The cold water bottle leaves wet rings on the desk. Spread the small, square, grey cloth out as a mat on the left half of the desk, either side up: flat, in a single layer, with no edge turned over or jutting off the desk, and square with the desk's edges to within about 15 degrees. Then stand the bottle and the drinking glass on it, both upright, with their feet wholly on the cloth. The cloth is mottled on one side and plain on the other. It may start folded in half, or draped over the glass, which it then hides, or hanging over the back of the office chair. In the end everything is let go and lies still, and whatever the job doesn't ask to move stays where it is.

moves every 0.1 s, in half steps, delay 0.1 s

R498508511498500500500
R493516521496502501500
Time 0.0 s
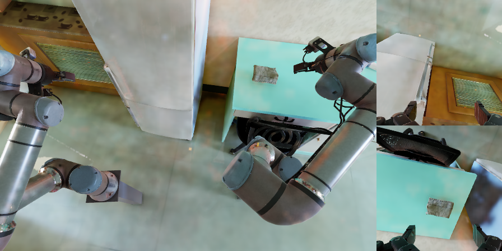C566 R617672396496588548400499494087 L364672386500588548400501497087

R486540551490504500492
R477562579484508501492
R468588613476510500484
R458606641470514501484
R453620660468514501479
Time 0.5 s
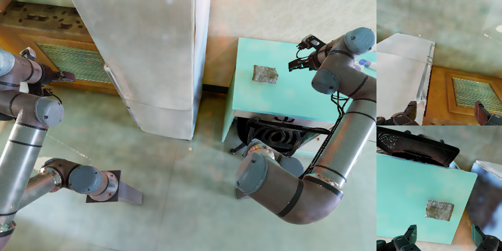C566 R615679404497591542400498497081 L364672386500588548400501497087

R449626671465516500484
R446632675465516500479
R446634677464516500484
R444634677464516500479
R446636677464516500484
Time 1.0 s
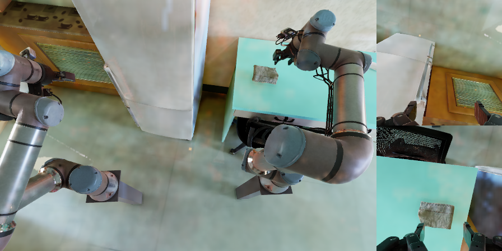C566 R608697429499597525400497505061 L364672386500588548400501497087

R446638675464516500479
R447640671464516500484
R453650648467514499483
R460658626472512501488
R472656590480508499491
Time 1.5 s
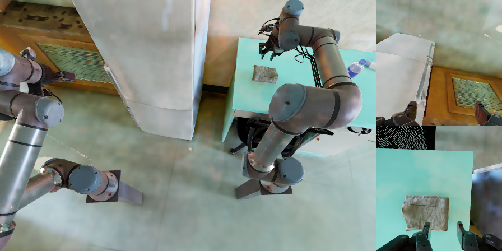C566 R600718455500600507401499514041 L364672386500588548400501497087

R482650560488506500500
R490622536494504499500
R493596521
R495564509
R499540504
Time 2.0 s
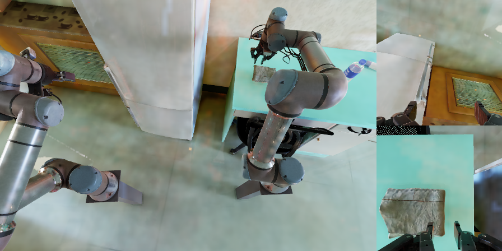C566 R598738464500600500401500517034 L364672386500588548400501497087

R498522502
R500512500
R500506500
hold
hold
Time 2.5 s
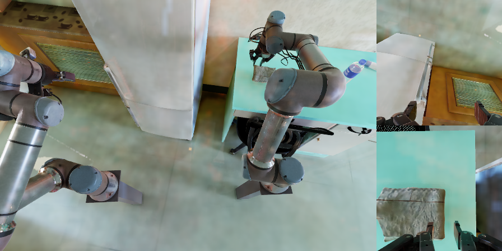C566 R597741464500600500401500517034 L364672386500588548400501497087

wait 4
R500510500
R502522502
R503546504500500500492
R505564503500500500492
R505566503500500500491
R507564503
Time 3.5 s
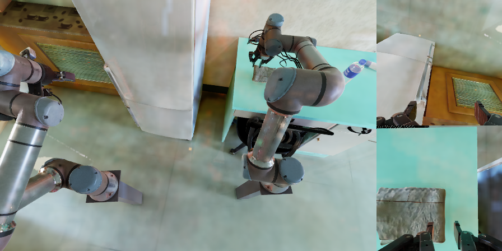C566 R597746465500600500401500517033 L364672386500588548400501497087

R506554501500500500494
R504546501
R504540501
R502536502
R502530500500500500492
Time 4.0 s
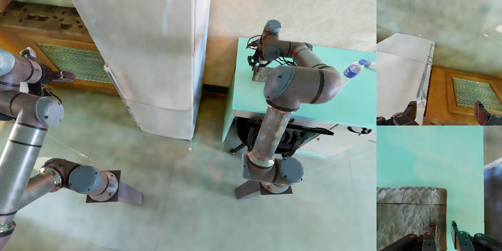C566 R598754465500600500401500517025 L364672386500588548400501497087

R502526500500500500492
R502518500500500500492
R502510500
R502506500500500500478
R502502500500500500482
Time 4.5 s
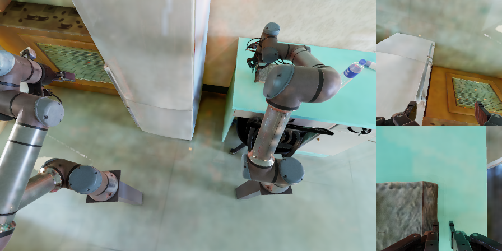C566 R598758465500600500401500517017 L364672386500588548400501497087

R502500500500500500482
R502500500500500500483
R500500500500500500489
hold
hold
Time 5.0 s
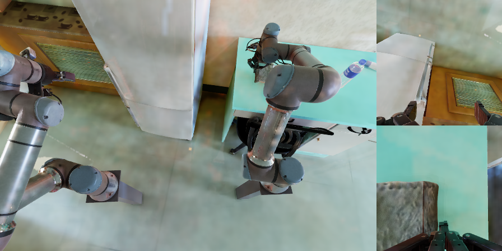C566 R598758465500600500402500517000 L364672386500588548400501497087

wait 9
R504484499501500504500
R506470499501500506500
R522446496503500518500
R537420494507500527500
R575424488511500553514
R607434482515500577511
R638450477518500596520
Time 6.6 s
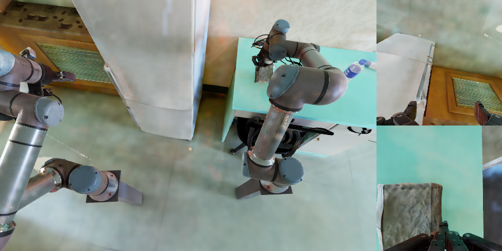C566 R602751464488599501402488517000 L364672386500588548400501497087

R658464472520500608520
R656484474522502608518
R650504477523502604512
R635530482521504592509
R619550484520504582500
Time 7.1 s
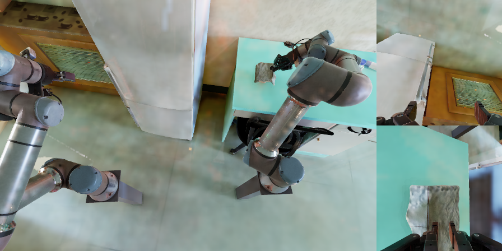C566 R623748460440579508422439514020 L364672386500588548400501497087

R593554489515504564500
R572552492510504549500
R548536496507502531500
R528522497505502517500
R516512499504500510500
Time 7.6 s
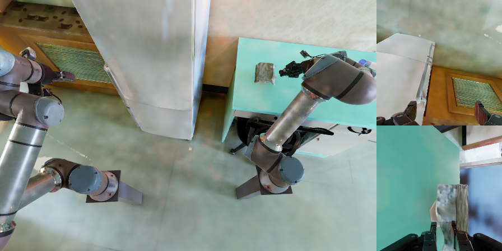C566 R636755458418556514445417510024 L364672386500588548400501497087

R508506501
R506502501
R504500501
hold
hold
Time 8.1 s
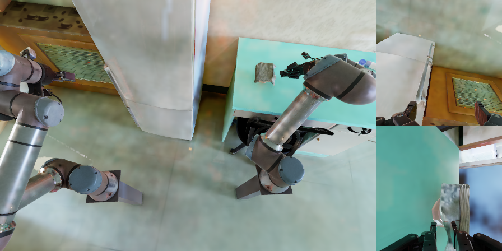C566 R638756458416553514448415509024 L364672386500588548400501497087

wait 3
R489508498
R479514497
R469522497
R461526496
R461524498
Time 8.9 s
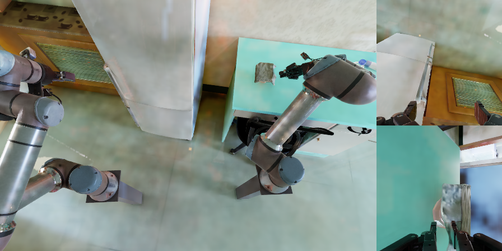C566 R636758458416553514448415509024 L364672386500588548400501497087

R464520500
R468516501
R470514501
R474512502500500500490
R478508502500500500490
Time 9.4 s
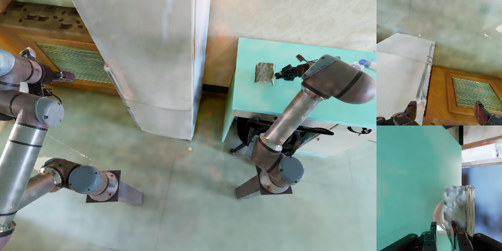C566 R632761458416553514448415509024 L364672386500588548400501497087

R484506501500500500490
R490502500
R494500501500500500480
R496500501500500500486
R496498501500500500486
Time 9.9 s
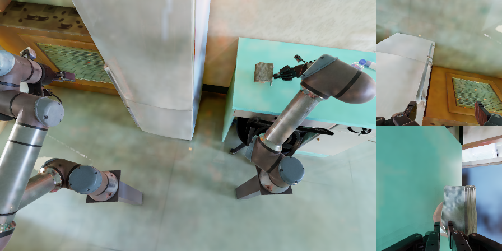C566 R630762458416553514448415509014 L364672386500588548400501497087

R498498500500500500486
R498498498500500500491
R500498500500500500492
R500498500500500500492
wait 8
R502500500499500492492
R504500499498500486492
R510498498495500468492
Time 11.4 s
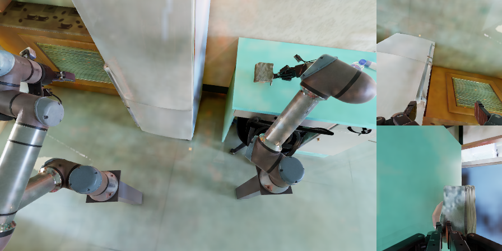C566 R629762458417553514448415509009 L364672386500588548400501497087

R512496496492500453492
R519492495489500431492
R527490493486500413492
R547484490483502399492
R563480490482502391492
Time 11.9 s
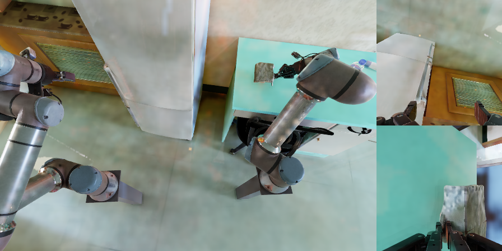C566 R631761457434574510427433512009 L364672386500588548400501497087

R577480487482502393492
R585482488483502397492
R593492487487502407492
R599504486488502413492
R603518483489502419492
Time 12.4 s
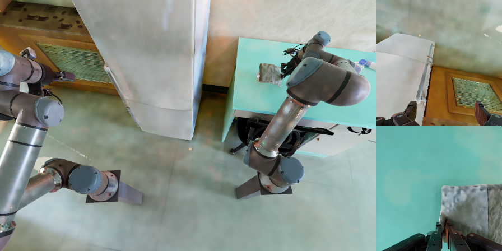C566 R643759456481598502403481516008 L364672386500588548400501497087

R607526482487502423492
R607538482490500441492
R604550481493500459492
R604556481497500480492
R604558479499500496492
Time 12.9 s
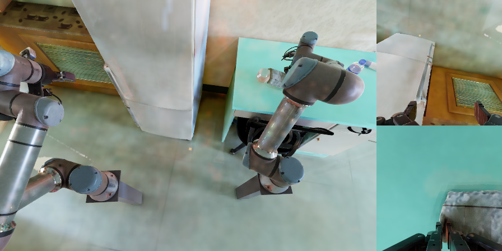C566 R658763454517599497403517517008 L364672386500588548400501497087

R604552479501500518492
R602546479504498534492
R585534484504498538492
R569524487506498534492
R547516490504498524492
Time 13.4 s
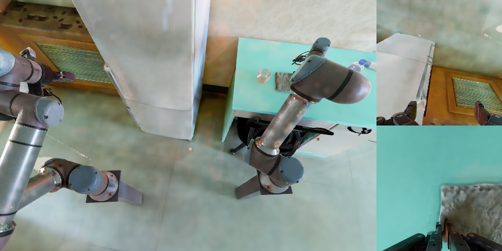C566 R673770451509600498402509516008 L364672386500588548400501497087

R527512493503500516492
R515508495501500508492
R508508497
R504506497
R502506498
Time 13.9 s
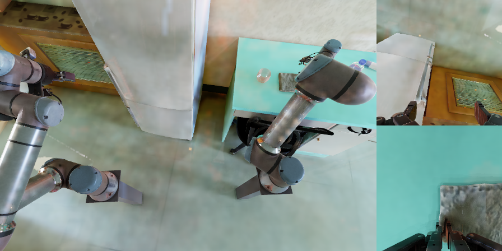C566 R678771450501600500401500516008 L364672386500588548400501497087

R502506498
R500504498
hold
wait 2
R500502498498500500516
R500502498498500500516
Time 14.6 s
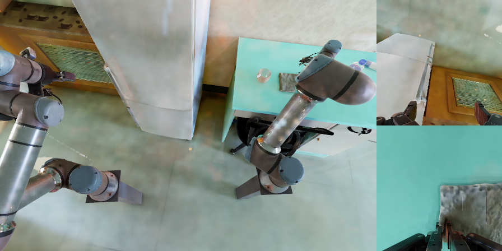C566 R678771450500600500401500516008 L364672386500588548400501497087

R500502498498500500516
R500502498500500500516
R498502500500500500514
hold
hold
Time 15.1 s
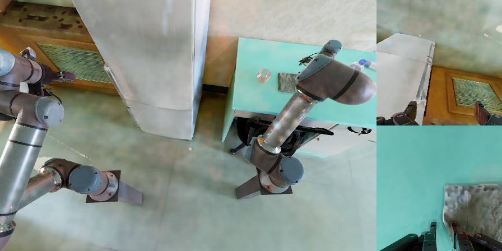C566 R678771450500600500401500516024 L364672386500588548400501497087

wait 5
R500488500
R500474500
R498442500500500500512
R496408501500500500512
R465384508502492500515
R433372513502484500515
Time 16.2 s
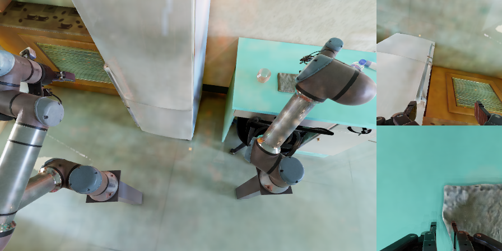C566 R677767450500600499401500516027 L364672386500588548400501497087

R392376522502474500509
R359382527502466500500
R335402531500460500500
R321418534500458500500
R311444533500456498518
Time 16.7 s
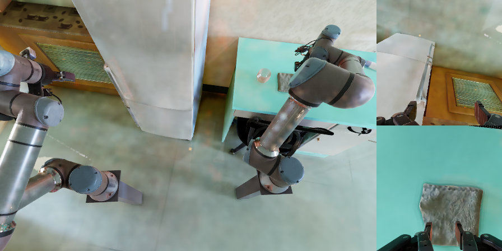C566 R661750453499600500400499503039 L364672386500588548400501497087

R307466534502454498518
R309492534502454498535
R311514531502456500535
R330524528500460500538
R348530527500464500526
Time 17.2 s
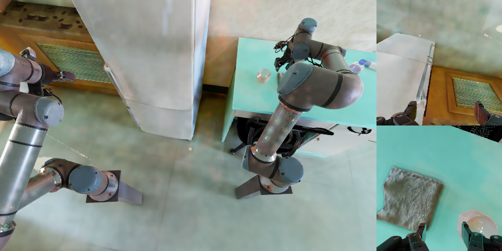C566 R632746458500600500402500480060 L364672386500588548400501497087

R384528519500472500524
R413524514500480500513
R445516509500486500509
R468510505500492500500
R484504503
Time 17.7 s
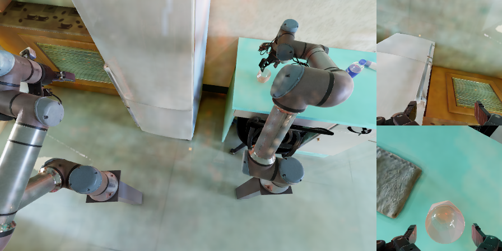C566 R615750461500600500406500467086 L364672386500588548400501497087

R492502501
hold
hold
hold
hold
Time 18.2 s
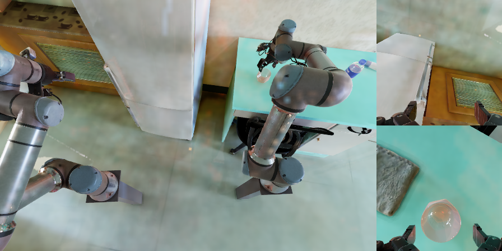C566 R613750461500600500406500465087 L364672386500588548400501497087

hold
R504512499
R506524499
R508534499
R508542499
R508544499
R506544499
R504542499
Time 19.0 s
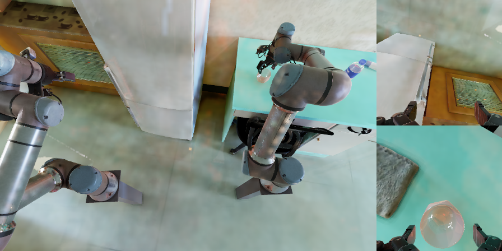C566 R614755461500600500406500465087 L364672386500588548400501497087

R502542500
R502542500
R502542498
R502532498
R502522498
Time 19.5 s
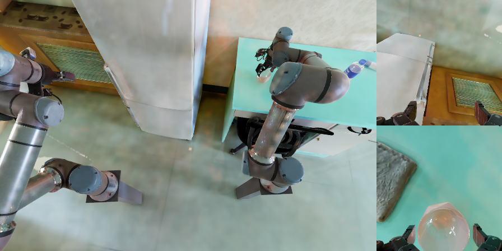C566 R614762461500600500406500465087 L364672386500588548400501497087

R502512500500500500460
R502506500500500500460
R502502500500500500460
hold
R500498500500500500460
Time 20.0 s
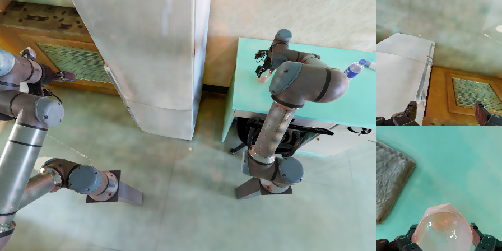C566 R614764461500600500406500465078 L364672386500588548400501497087

R500498500500500500460
R500498500500500500460
R500498500500500500460
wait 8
R500484500
R500470500
R511446502
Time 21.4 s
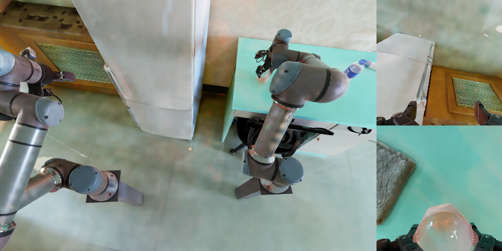C566 R614764461500600499406499465077 L364672386500588548400501497087

R521420505
R568428505
R612442502
R656464501
R684482498
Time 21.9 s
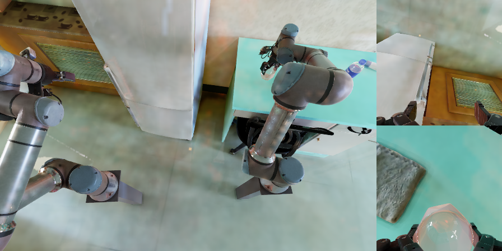C566 R621756461500600499406499465077 L364672386500588548400501497087

R682492498
R672500498
R635504498
R605502499
R567502499
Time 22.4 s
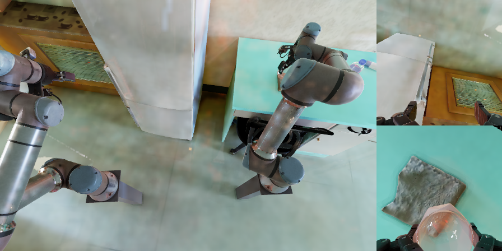C566 R646754460500600500406500465077 L364672386500588548400501497087

R541500501
R521500503
R511500502
R505500503
R502498502
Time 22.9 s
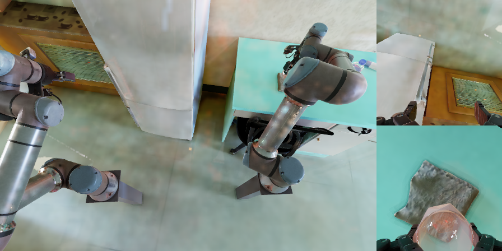C566 R652755460500600500406500465077 L364672386500588548400501497087

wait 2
R502510500
R502522500
R502532500
R499540496
R499538496
R497536496
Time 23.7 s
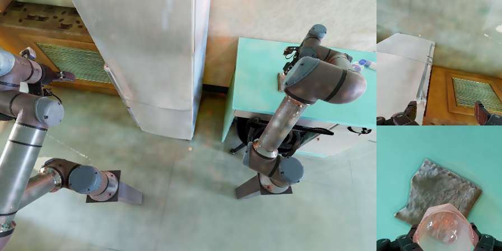C566 R653757460500600500406500465077 L364672386500588548400501497087

R497526496
R498518498
R498512498500500500514
R498508498500500500510
R498506498500500500510
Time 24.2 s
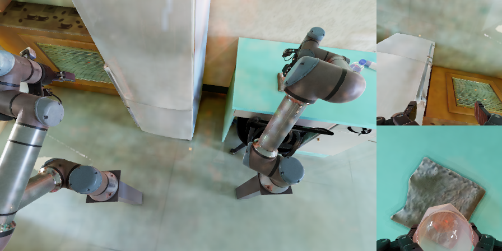C566 R653761460500600500406500465077 L364672386500588548400501497087

R497504496498500500510
R497504496498500500510
R497502496
hold
hold
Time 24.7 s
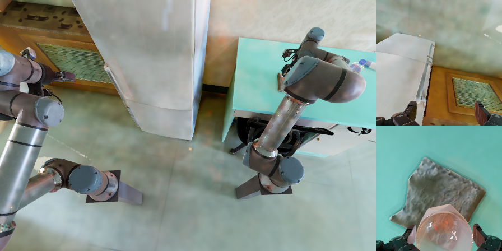C566 R653761460500600500406500465087 L364672386500588548400501497087

hold
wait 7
R502484502
R502470502
R504430501
R506392501
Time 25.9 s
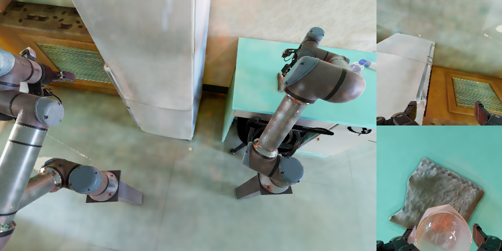C566 R653760460500600499406500465087 L364672386500588548400501497087

R544368497502500500500
R580356491504500501500
R623358486506500501500
R655362482507500503500
R677368479509500503500
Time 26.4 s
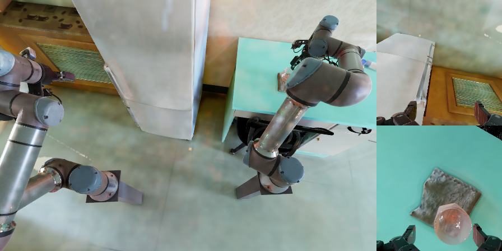C566 R661742460500600501406500465087 L364672386500588548400501497087

R691370477509500503500
R697372476509500503500
R701376475509500503500
R703392475507500503500
R707400474507500503500
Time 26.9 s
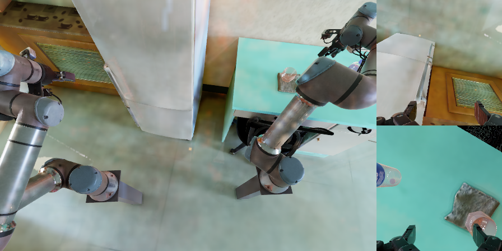C566 R689723457498600505406500465087 L364672386500588548400501497087

R708424474505500503500
R710444473
R695468476
R679486477
R641498481
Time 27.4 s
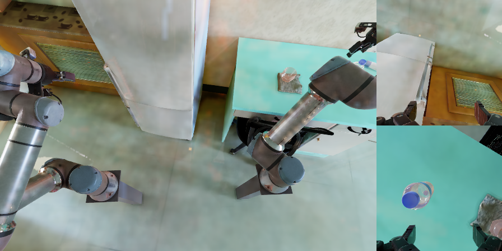C566 R720711454497600508406500465087 L364672386500588548400501497087

R607504484
R569506489
R541504493
R522504496
R512504498
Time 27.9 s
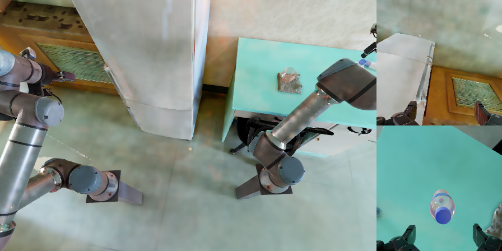C566 R735711452497600508406500465087 L364672386500588548400501497087

R506504499
R502504500
R502502498
R500502498
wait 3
R498510498500500500491
R498520498502500500491
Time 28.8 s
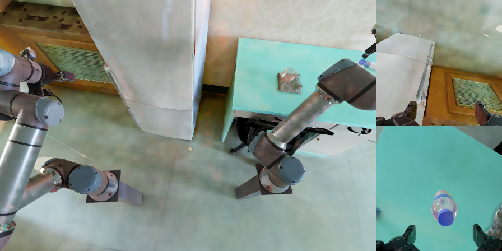C566 R736712451497600508406499465087 L364672386500588548400501497087

R495536497502500500476
R495546495502500500476
R495550495502500500474
R497554496500500498480
R498548498500500498482
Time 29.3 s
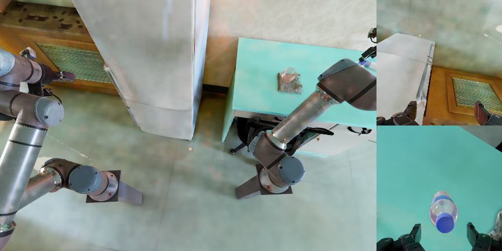C566 R736718451496600508406499465067 L364672386500588548400501497087

R500540498500500498491
R500526500500500498493
R498514500
R498506500500500500460
R498500500502500500460
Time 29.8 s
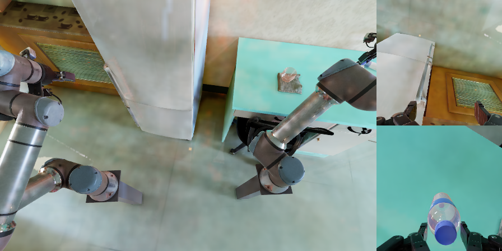C566 R736724450497600508406499465054 L364672386500588548400501497087

R498496502502500500460
R500496502502500500460
R500494502500500500460
R502496500500500500468
R502496500500500500468
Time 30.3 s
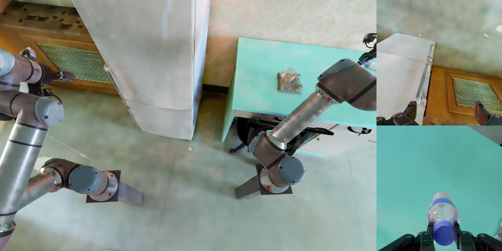C566 R736724450496600508406499465032 L364672386500588548400501497087

R502496500500500498468
hold
hold
hold
hold
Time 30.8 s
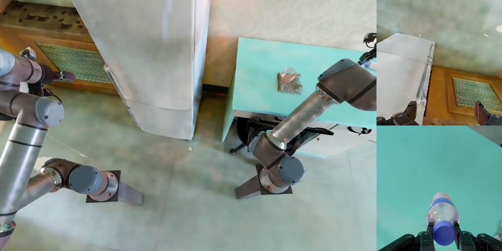C566 R736724450497600508406500465032 L364672386500588548400501497087

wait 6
R500490500
R500480500
R492460499
R488440500
R447442497
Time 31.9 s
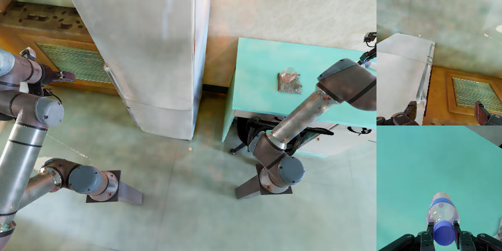C566 R735722450497600508406500465032 L364672386500588548400501497087

R410450493
R362466486
R325484482
R300494478
R285500477
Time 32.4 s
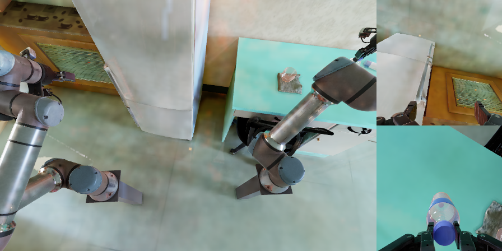C566 R721715449497600508406500465032 L364672386500588548400501497087

R281504475
R281506473
R295506475
R312506476
R341504480
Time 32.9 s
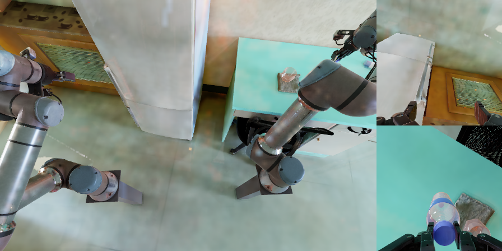C566 R688715446497600508406500465032 L364672386500588548400501497087

R364504484
R399504488
R426502492
R453502496
R473502496
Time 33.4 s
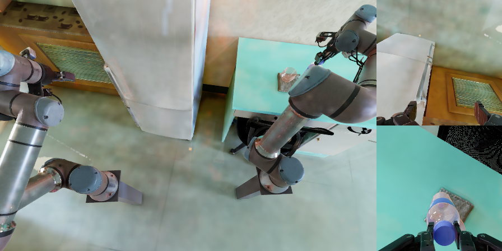C566 R669716444497600508406500465032 L364672386500588548400501497087

R486502498
R494500499
hold
hold
hold
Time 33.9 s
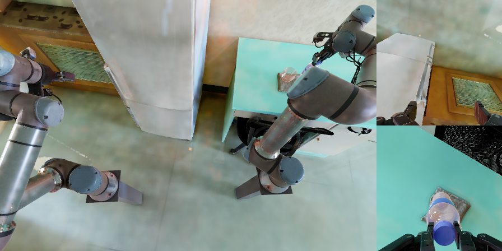C566 R666716443497600508406500465032 L364672386500588548400501497087

hold
R497510505
R493520509
R492528511
R494534511
R495534509
R497532505
R498526502
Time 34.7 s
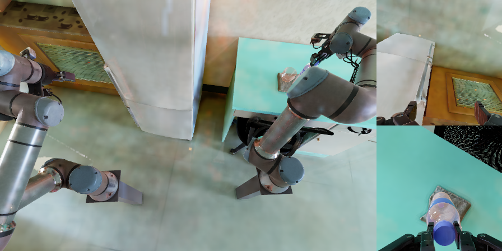C566 R665719445497600508406500465032 L364672386500588548400501497087

R500518502
R500514502
R500508500
R500506500
R500506500
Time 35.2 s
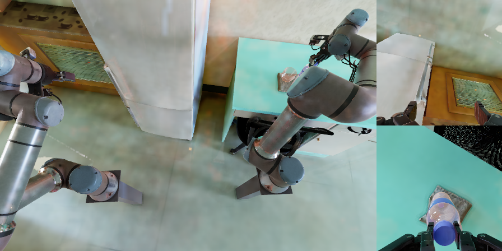C566 R665721445497600508406500465032 L364672386500588548400501497087

R500504500
R500504500
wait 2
R500502500500500502525
R500500500500500502525
R500500500500500500525
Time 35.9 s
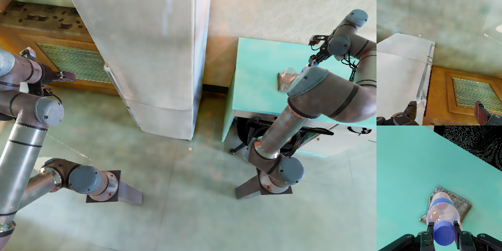C566 R665722445497600508406500465032 L364672386500588548400501497087

R500500500500500500525
R500498500500500500524
R500498500500500500510
hold
hold
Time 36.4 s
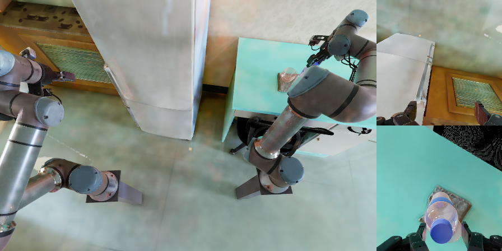C566 R665722445497600508406500465057 L364672386500588548400501497087

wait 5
R502486500
R502474498
R503440491500500500516
R501410484500500500516
R499390472500500500527
R496382462500500500527
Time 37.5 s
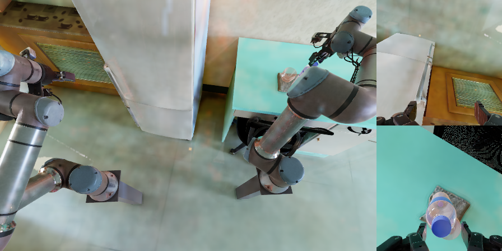C566 R666716444497600508406500465060 L364672386500588548400501497087

R496398464500500500524
R495418468500500500514
R496446478500500500510
R498466486
R499482492
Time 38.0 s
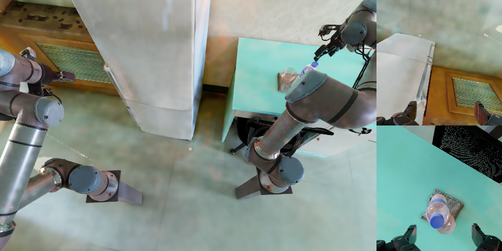C566 R665702440497600508406499465086 L364672386500588548400501497087

R499490494
R499494496
hold
hold
hold
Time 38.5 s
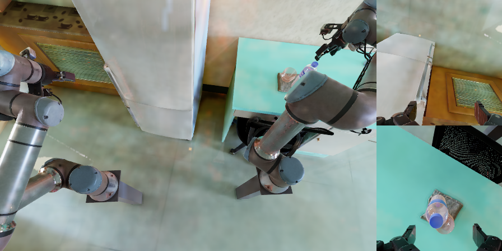C566 R665701439497600508406499465087 L364672386500588548400501497087

hold
hold
hold
hold
hold
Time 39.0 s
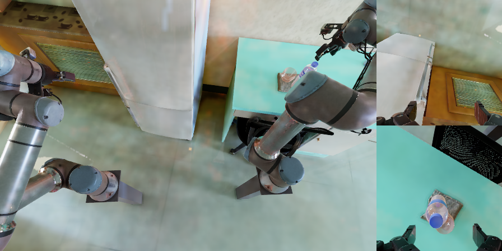C566 R665700439497600508406500465087 L364672386500588548400501497087

hold
hold
hold
hold
hold
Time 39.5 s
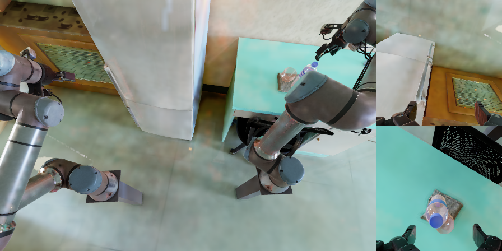C566 R665700439497600508406500465087 L364672386500588548400501497087

hold
hold
hold
hold
hold
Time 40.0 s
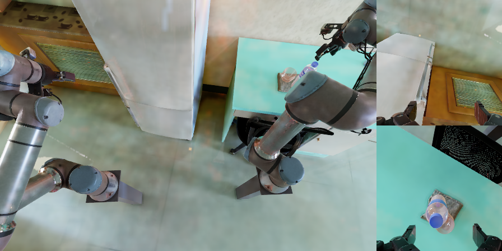C566 R665700439497600508406500465087 L364672386500588548400501497087

done
